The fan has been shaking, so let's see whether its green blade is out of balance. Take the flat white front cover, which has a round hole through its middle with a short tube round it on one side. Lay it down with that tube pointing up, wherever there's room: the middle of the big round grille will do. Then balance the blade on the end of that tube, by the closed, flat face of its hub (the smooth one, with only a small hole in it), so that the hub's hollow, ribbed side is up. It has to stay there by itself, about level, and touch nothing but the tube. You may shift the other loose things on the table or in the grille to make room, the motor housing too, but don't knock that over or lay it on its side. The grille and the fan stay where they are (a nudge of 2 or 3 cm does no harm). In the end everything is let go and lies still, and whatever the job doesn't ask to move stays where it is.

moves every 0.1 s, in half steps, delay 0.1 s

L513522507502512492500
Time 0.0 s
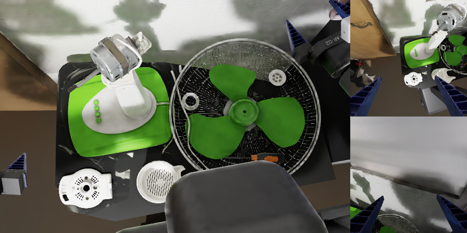C580 R574692340457525587590499544104e615704224 L426665264504582557600500493103e398644180

L525546515502524484500
L544578520502534476500
L560598524505542472500
L570606518503542472500
L575606514503538474500
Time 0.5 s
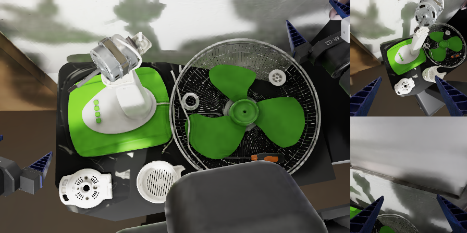C580 R574692340457525587590499544104e615704224 L436681269534576555592485464103e400652176

L581602507504534478500
L584600504505530481500
L586596502504528485500
L589594499504524486500
L594588498504520491500
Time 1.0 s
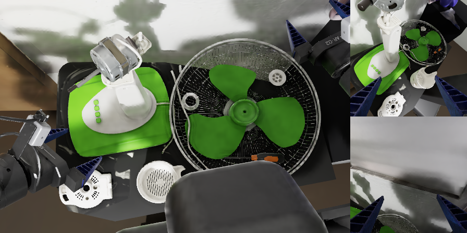C580 R574692340457525587590499544104e615704224 L457707272561565546574474438103e398658180

L596586496504518493500
L600582497505518495500
L601582500505516497500
L607576503506514500500
L611572509508512500500
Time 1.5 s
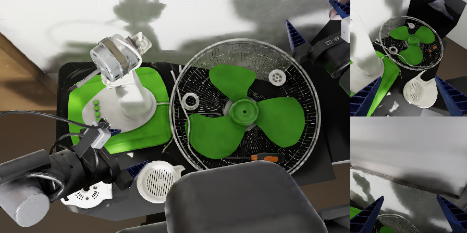C580 R574692340457525587590499544104e615704224 L481730273569561540564475427103e396667196

L610568515508510502500
L607566518505508503500
L605562524507506506500
L606564528506506508500
L605560534506506510500
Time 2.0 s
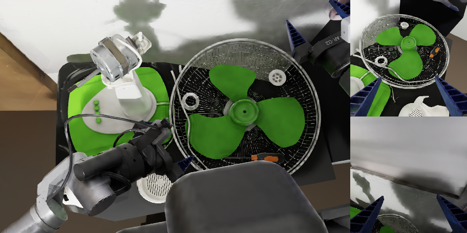C580 R574692340457525587590499544104e615704224 L509748279569561540560484421103e414701207

L603560542508506510500
L601556547508506510500
L598556551505506512500
L590550557507506512500
L584548557507506514500
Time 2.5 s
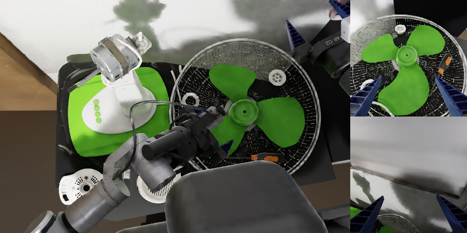C580 R574692340457525587590499544104e615704224 L535762291565564541557495418103e440716221

L559534542504504509500
L538522529502504507500e531488547
L514514516e506488533
L507500506
hold
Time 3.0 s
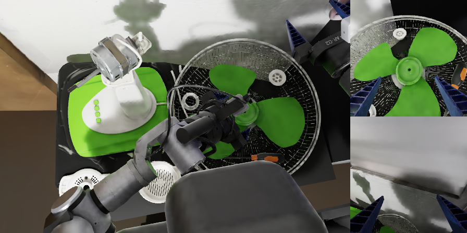C580 R574692340457525587590499544104e615704224 L547768300562567541554501416103e452715233

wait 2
Le482488520
Le470474544
Le467464553
Le471460556
L496502499e472452561
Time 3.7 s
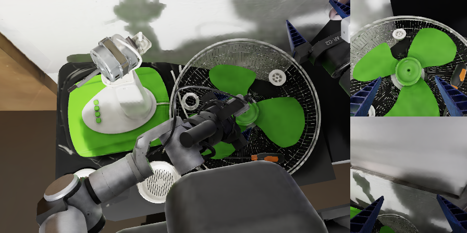C580 R574692340457525587590499544104e615704224 L547768299562567541554501416103e449711240

L494504500e472444567
L494504500e477436571
L491506502e484432570
L489506503e490428570
L487506503
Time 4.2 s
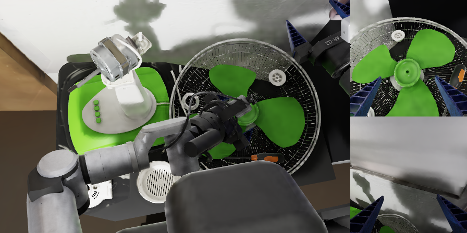C580 R574692340457525587590499544104e615704224 L548767299562567541553502415103e445702251

L489506503
L494504500e497468528
L496502501e498472524
L496500501
hold
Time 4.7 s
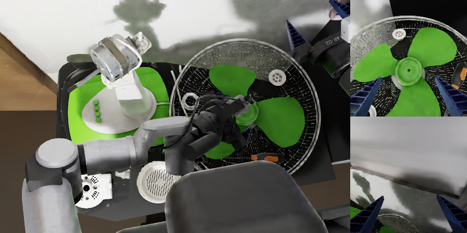C580 R574692340457525587590499544104e615704224 L547768300562567541553502415103e445697256

hold
hold
hold
hold
hold
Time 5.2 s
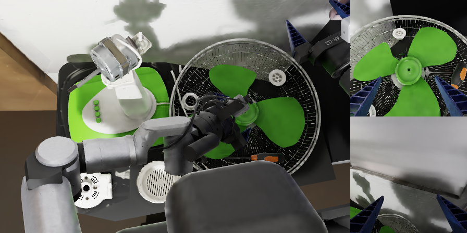C580 R574692340457525587590499544104e615704224 L547768299562567541554502416103e445696256

hold
L509526506502500499500
L519552513503500497500
L520572511503498497500
L519572515
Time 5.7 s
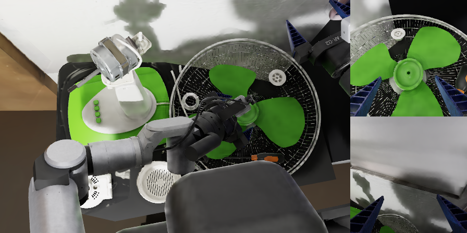C580 R574692340457525587590499544104e615704224 L550774301564565542553503415103e449699255

L513560512501498498495
L509544513502500499495
L506536508
L509532506
L505522503
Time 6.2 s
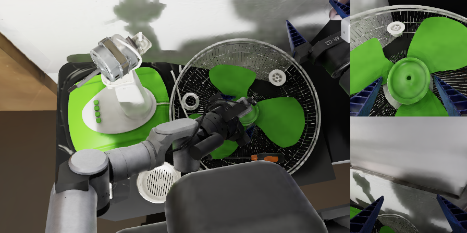C580 R574692340457525587590499544104e615704224 L554786304565563543554503416099e458705251

L499512502
L498506499499498502460
L498504499499498502460
L501502498498500499471
L500500500498500499478
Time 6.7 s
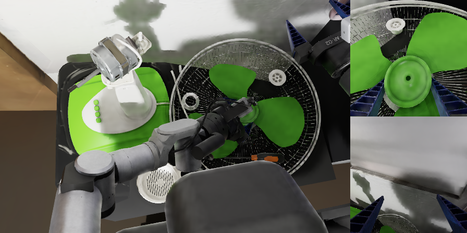C580 R574692340457525587590499544104e615704224 L554788304564563543554503416077e461705250

L500500500500500500478
L500500500500500500478
L505494503
L511488507
L521486514
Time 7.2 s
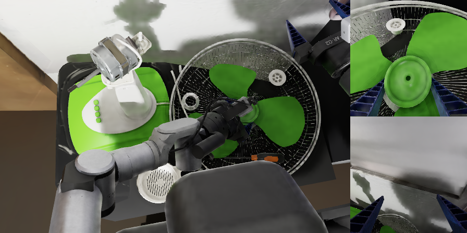C580 R574692340457525587590499544104e615704224 L555788305564564543554503416077e461705251

L527488515
L526484517
L523480516
L512456509
L504436501
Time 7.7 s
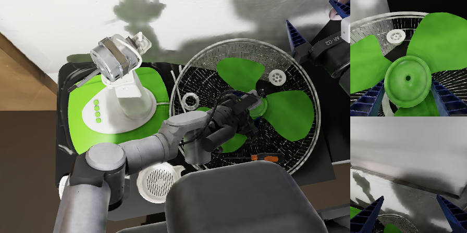C580 R574692340457525587590499544104e615704224 L560784308564564543554503416077e465701254

L496420493
L491412485
L488426484
L492440483
L499468489
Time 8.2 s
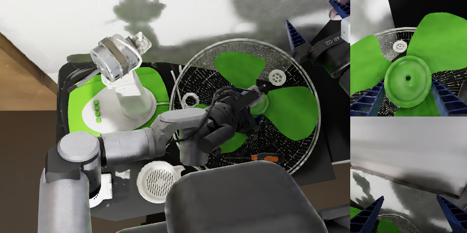C580 R574692340457525587590499544104e615704224 L557766306564564543554503416077e455696259

L503486497
L502496501
hold
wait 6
R500496492494498500500 L497478497492490490490
R501494482487494503500 L491456494485482479490
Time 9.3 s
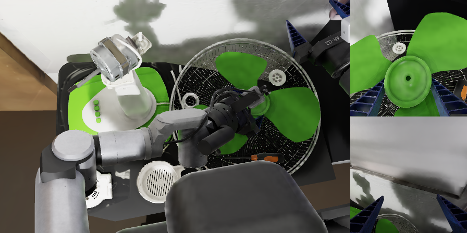C580 R573692339457526586589500545104e616704224 L557762305565563543555501417077e452695259

R502488478485492502500 L490444491477474471490
R504490478482492504500 L490440489470470465490
R504488476481492503500 L492444490468470463490
R506488477479492503500 L492448492468470463490
R504490476476492504500 L492452490465470462490
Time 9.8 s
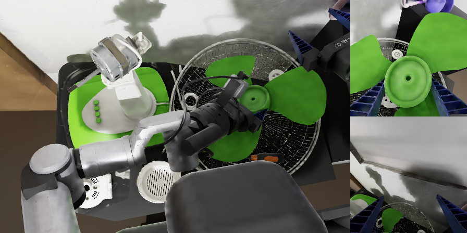C580 R573690333449538577585511551104e623696228 L554748304570554546569464437077e443700252

R506492477474490504500 L492456492465472462490
R504492476474490504500 L491460494464474464490
R506492479474490505500 L493460494464474464490
R502496478472488505500 L495462495463476461490
R503500480470490504500 L496466493463476461490
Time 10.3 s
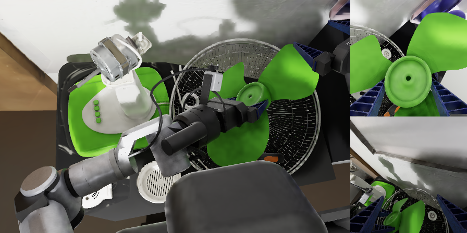C580 R573688326440553560579528555104e630685235 L552737302575545548561425474077e439707241

R499504479470490504500 L495468495463478461490
R497506479469488506500 L498470493461480461490
R497512479469488506500 L495474497460480463490
R497514479470488504500 L497476495461480461490
R493518478470488504500 L499476496461482461490
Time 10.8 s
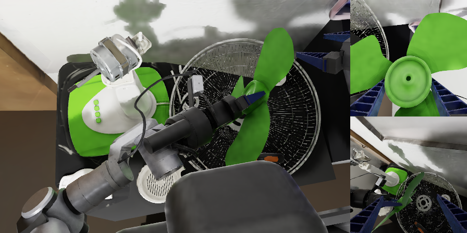C580 R572690319431563536571547553104e633676243 L551730301580535549532406515077e439712231

R492522477470488504500 L499480496459484460490
R490526477470488504500 L497480497458484462490
R490528477472490505500 L497486497458486462490
R488532476472490503500e501474519 L499486498459486460490
R486534476474488504500e501472519 L498490499458486462490
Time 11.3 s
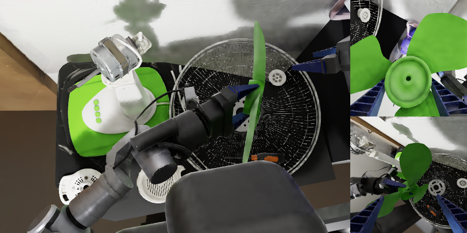C580 R569696312426566510563564545104e632671250 L550725300583524550493416553077e441716223

R488536476474490504500 L499494498458490462490
R488538476475492502500 L499494498458490462490e499502487
R485536477479492503500 L499498498460492465490
R484534475481492503500e492498514 L503500495460494465490
R485532477482494504500e494494513 L501504498471496476490
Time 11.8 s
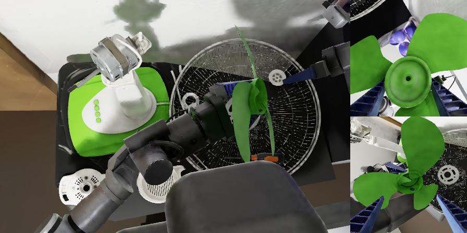C580 R565706306424564489557574535104e630670255 L550722301585514550462450578077e442718218

R489532480483494502500 L503502497481498485490
R492518490491496502500 L503502497491500494490
R496504499 L503500497
R499500502
L503500497
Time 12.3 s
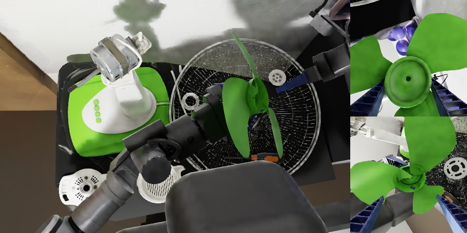C580 R563710302423562481555578531104e629671257 L550723300586511550457464582077e443718218

L503500497
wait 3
R479518494
R457536489
R455540482498498501500
R460534485
R466526487
R472522488e498506499
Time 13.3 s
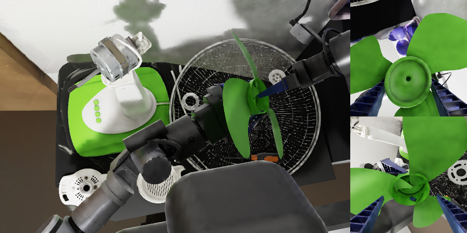C580 R554718301423561481554578531104e627676257 L550723300586511550457464583077e443718218

R484514492498500501495e500500500
R491506494498498499495
R497502497500498500460
R499502498500500500460
R501502498500500500470
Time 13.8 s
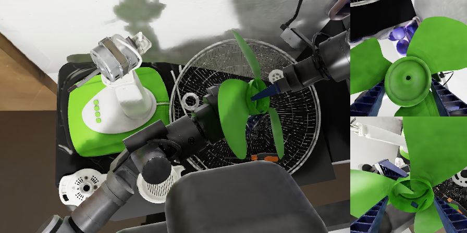C580 R551721300423561481554578531084e626676257 L550723300586512550457464583077e443718218

R499500498500500500476
R499500498500500500476
R499500498500500500476
hold
hold
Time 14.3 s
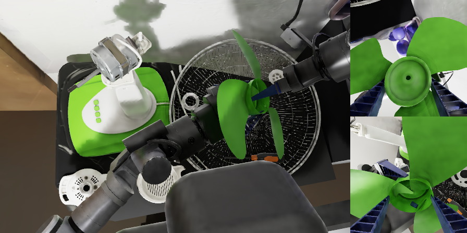C580 R551721300423561481554578531081e627676257 L550723300586512550457464583077e443718218

hold
hold
R499500498498500499514
R499500498498500499511
R501500498500500500507
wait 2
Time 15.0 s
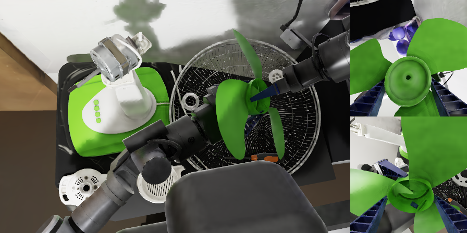C580 R550721299423561481554578530090e627676257 L550723300586511550457464583077e443718218

hold
R502500501503502495500
R502500501507506487500
R500502500507506487500
R501502498504504491500
R502502499502502494465
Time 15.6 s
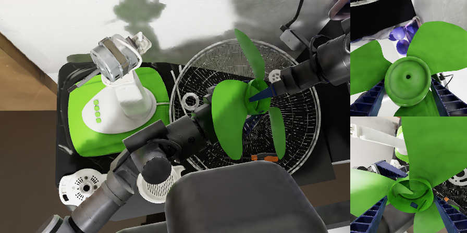C580 R550721300427566486560573531090e629674255 L550723300586511550457464583077e443718218

R502502499501500498465
R502502501501500498475
R502502501501500498475
R502502501501500498475
hold
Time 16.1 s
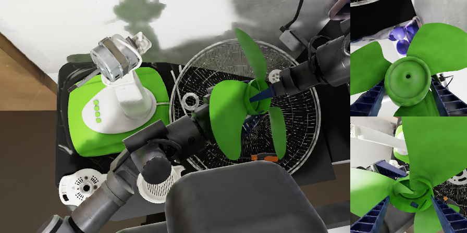C580 R550721299428568486562572531082e629673255 L550723300586511550457464583077e443718218

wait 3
L500500500500500500519
L500500500500500500519
L500500500500500500514
R498496499
R498496499
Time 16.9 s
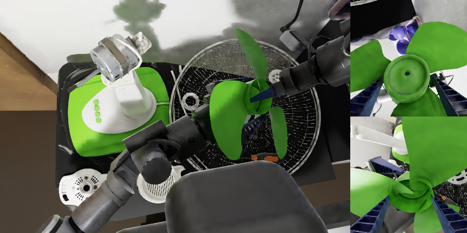C580 R551721299428568487562571532082e629673255 L550722300586511550457464583095e442718217

hold
hold
L474500483501500502500
L447498467501500504500
L419504448507504514500
L404506433510510523500
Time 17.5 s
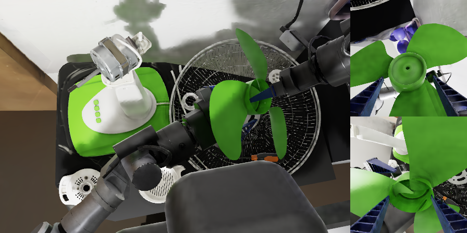C580 R551721299428568487562572531082e629673255 L542723295586513550458461582095e435715213

R514500502504492493490 L396514431516514533500
R526500503506482485490 L395516435521516539500
R531498508507478481490 L394522445523520545500
R531498508507476481490 L394526454525522548500
R533498507509476480490 L397528467527522548500
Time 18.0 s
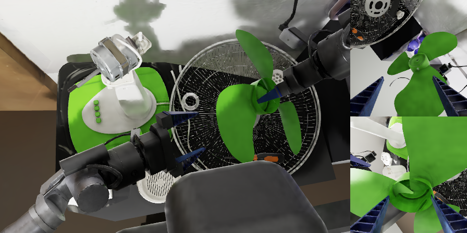C580 R556721300438576481564564543082e627670260 L515728280584535542488437577095e408696205

R533498507509478480490 L402532472527522548500
R531498506508476479490 L406534481529524547496
R531498506508476479490e491462527 L407536486529524547500
R531498508507476481490e492456523 L409538493529522547500
R535498507508478479490 L411538493529524547500
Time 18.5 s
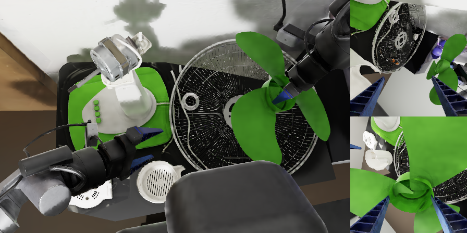C580 R565720301458587475563548561082e624663267 L489736275571559538535423554092e396674202

R534498505508478479490 L413540492529524545500
R532498504509476480490 L415542492529524545500
R531498506509474480490e492464514 L418542491530524543500
R530498506508474479490e492460514 L418542489530524543500
R533498507508476479490 L419548479530524543500
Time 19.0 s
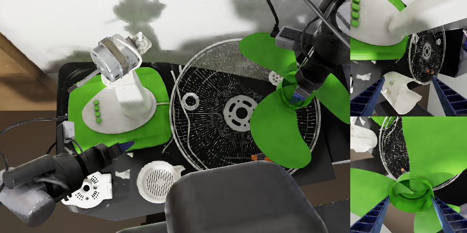C580 R574719303480595475555532577081e622656271 L466747273552573544574436519091e394661199

R534498505508476479490 L423548471532526542500
R530498504507480481490 L424550457532524542495
R524498502506482485490e497470503 L425552447531524541495
R512500501502490492490e499466502 L431556426531522539500
R504500501 L432558414533522538500
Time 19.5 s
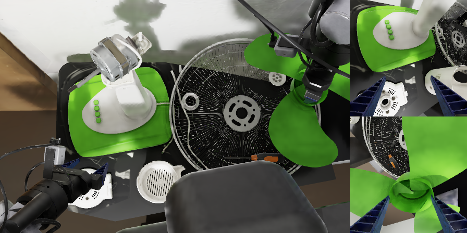C580 R581719304499598479544519588081e620651273 L447759264535574558594470481087e397660185

L441556402527518532500
L446548405521514528500
Re501476498 L465534431513508520500
Re501472498 L477522453507504512500
R506498502 L491508481505502505500
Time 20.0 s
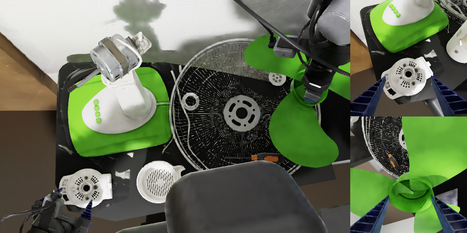C580 R581719304500598479544519588081e620647273 L435770244527567569593500464087e409665162

L494504490
hold
hold
hold
hold
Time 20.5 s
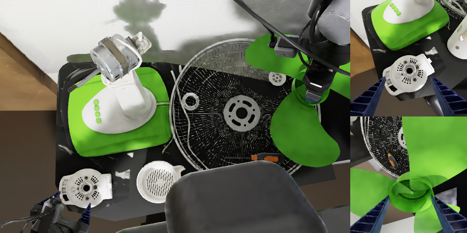C580 R582719304500598479544519588081e620646273 L434771243526567570593502464087e411665160

hold
hold
hold
L507524512500500500484
L515546523500500500484
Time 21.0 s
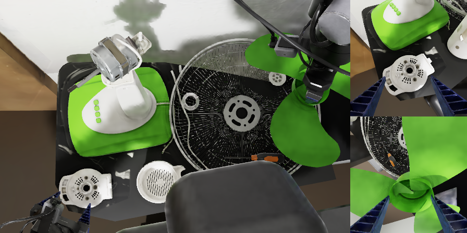C580 R582719304500598479544519588081e620646273 L434771243526567570593502464083e411666160

L514550524500500500482
L512546524498500499489
L508538519498500499490
L507528514500500500494
L505526512500500500492
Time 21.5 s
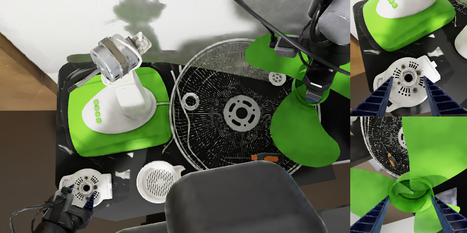C580 R582719304500598479544519588081e620646273 L437782249526567570593502463058e412677165

L505524514500500500495
L502514507500500500460
L502506501500500500462
L501502498498500499477
L500502500498500499482
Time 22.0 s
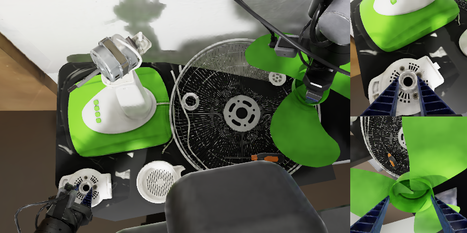C580 R582719304500598479544519588081e620646273 L438785251526566570593502463033e413681166

L500502500500500500482
L501502498500498500482
L502470501500500500490
L503438503500504500490
L513404520503512495490
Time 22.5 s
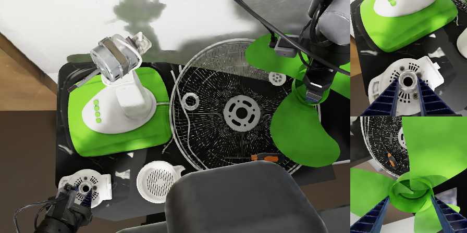C580 R582719304500598479544519588081e620646273 L438781250527567569593502463033e411678166

L523386529506516491490
L540382537508520492490
L554388539509524490490
L572400542511526490490
L584412543511526490490
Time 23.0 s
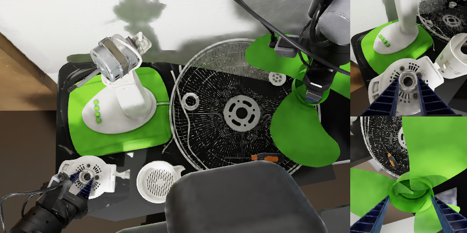C580 R582719304500598479544519588081e620646273 L447754258543561567585498448033e401659174

L598428543509526490490
L606440545508526492490
L615456541508524494490
L620468540507524496490
L625482537505522495490
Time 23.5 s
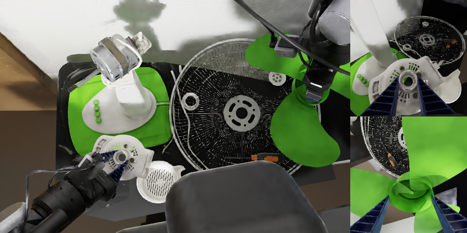C580 R582719304500598479544519588081e620646273 L473740269560554559572497430033e396660190

L627492536505522497490
L625502535502520501490
L623512537501520502490
L618522539501518504490
L613532540500516508490
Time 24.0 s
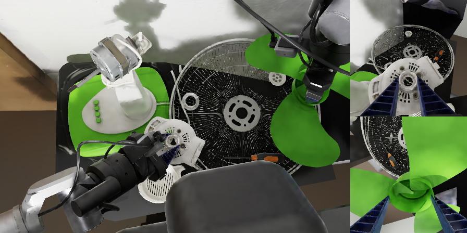C580 R582719304500598479544519588081e620646273 L505741278570553548558498419033e401682216

L609542543499514510490
L604550546497512510490
L594562550496510514490
L585570553496510515490
L573578554496508514490
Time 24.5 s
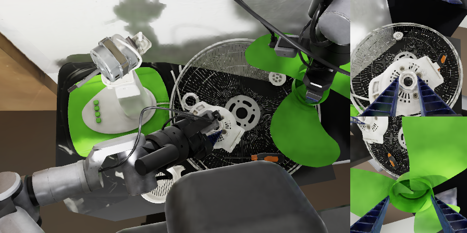C580 R582719304500598479544519588081e620646273 L533754290569561538548500413033e423697241

L562584556497506512490
L543572540498502508490
L526552527
L511528511
L503506505
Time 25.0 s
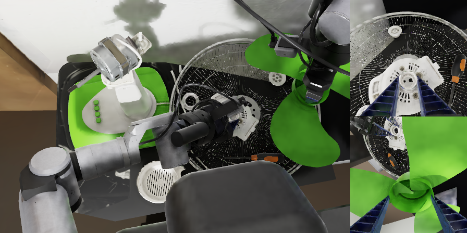C580 R582719304500598479544519588081e620646273 L545771299566567535545501411033e442700251

L501498502
L504496501
L502496501
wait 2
L516524508
L529550516
L522552510
L508542508
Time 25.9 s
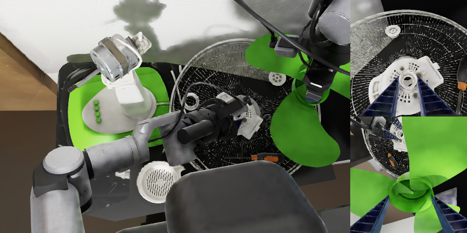C580 R582719304500598479544519588081e620646273 L549777301567566535545501411033e448702252

L505532505
L504528501
L502516501
L500506500
hold
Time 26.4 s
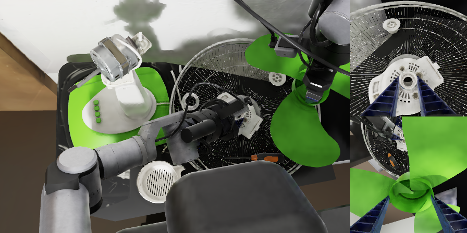C580 R582719304500598479544519588081e620646273 L550784302566566535545502411033e453703252

hold
L501500498499502502529
L501500498499502502529
L500502500500500500521
hold
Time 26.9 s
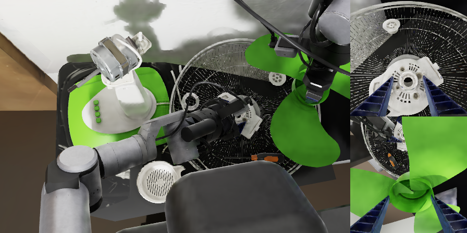C580 R582719304500598479544519588081e620646273 L550784302566567535545502411059e453703252

hold
hold
hold
L487474493
L474450487
L458438479
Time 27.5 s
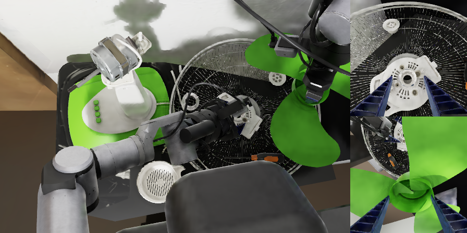C580 R582719304500598479544519588081e620645273 L548781301566567535545502411061e449702252

L449434468
Re498482499 L430432459
Re498478499 L422428452
R481518503501506498490 L415432447
R457538505500514500490 L413436444
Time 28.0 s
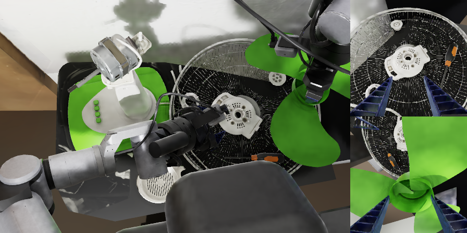C580 R581719305500598479545518587081e619644273 L530764292566567535545502411061e427695246

R437562504499518502490 L409444445
R430578506498520501490 L407448444
R431584503498514499490 L411454444
R438584500498510499490 L413458446
R455566497 L435470458
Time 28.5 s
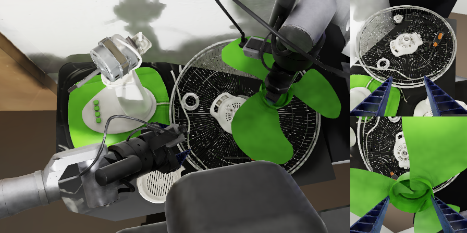C580 R564737306496598479557519580081e611654281 L506751278566567535545502411061e404679233

R473548499 L454482469
R489524501 L480490482
R498508499 L493498494
hold
hold
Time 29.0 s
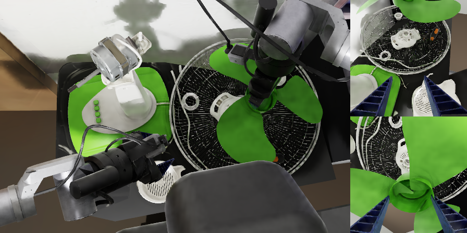C580 R559745306495597478558520579081e606660284 L498747273566567535545502411061e398669225

hold
R491526494502500499490
R480550489
R471572476
R469582477502500501490
R475574479
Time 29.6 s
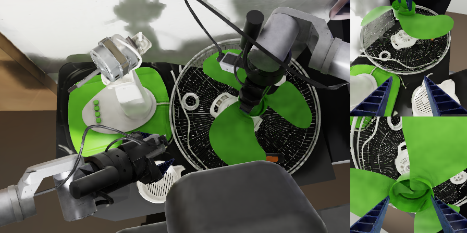C580 R554756304495598480558519579081e603665284 L498747273566567535545502411061e398669225

R482562481
R492548492
R499540496
R502530501e495524495
R502526499e496522493
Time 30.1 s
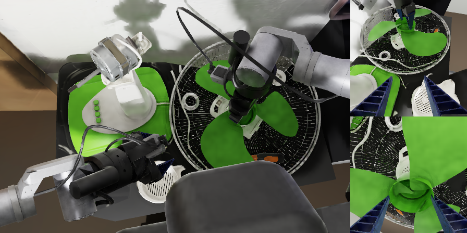C580 R550770301495598481559518579081e599673284 L498747273566567535545502411061e398669225

R500518500
R500512500
R500506500
hold
hold
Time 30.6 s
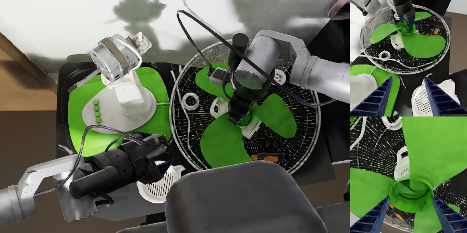C580 R550773301495598480559519579081e598676283 L498747273566567535545502411061e398669225

hold
hold
hold
R499500502500500500514
R499500502500500500513
R500500500500500500510
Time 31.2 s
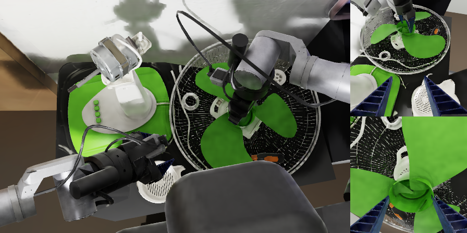C580 R550773301495598481558518579087e598676283 L498747273566567535545502411061e398669225

hold
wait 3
R500486500500500500505
R500472500500500500505
R499458502502502501505
R499452502
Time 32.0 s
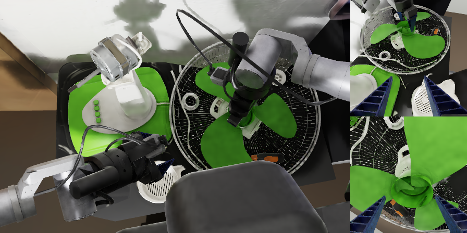C580 R550770301495598480559519579097e599674284 L498747273566567535545502411061e398669225

R499434502
R499416504
R497426505
R499446504
R499472502
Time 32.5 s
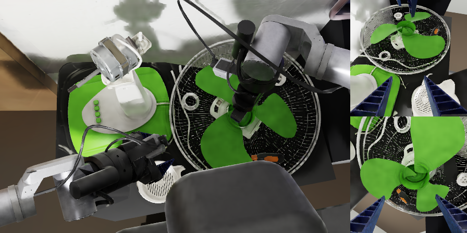C580 R550753301495598481559518579099e603666284 L498747273566567535545502411061e398669225

R499490504
hold
hold
hold
hold
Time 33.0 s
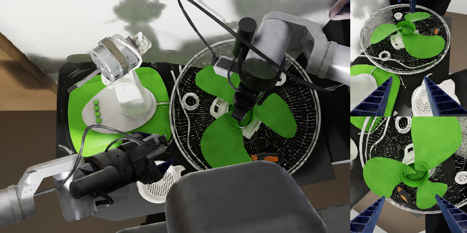C580 R550751301495598481559518579099e603664284 L498747273566567535545502411061e398669225

hold
hold
hold
hold
hold
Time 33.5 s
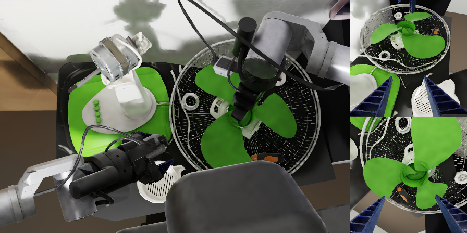C580 R550751301495598481559518579099e603664284 L498747273566567535545502411061e398669225

hold
hold
hold
hold
hold
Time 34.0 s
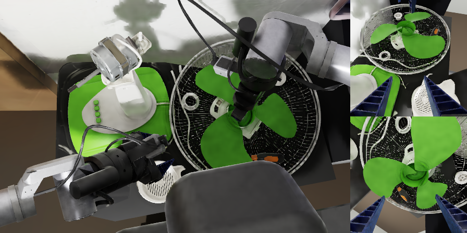C580 R550751301495598481559518579099e603664284 L498747273566567535545502411061e398669225

done
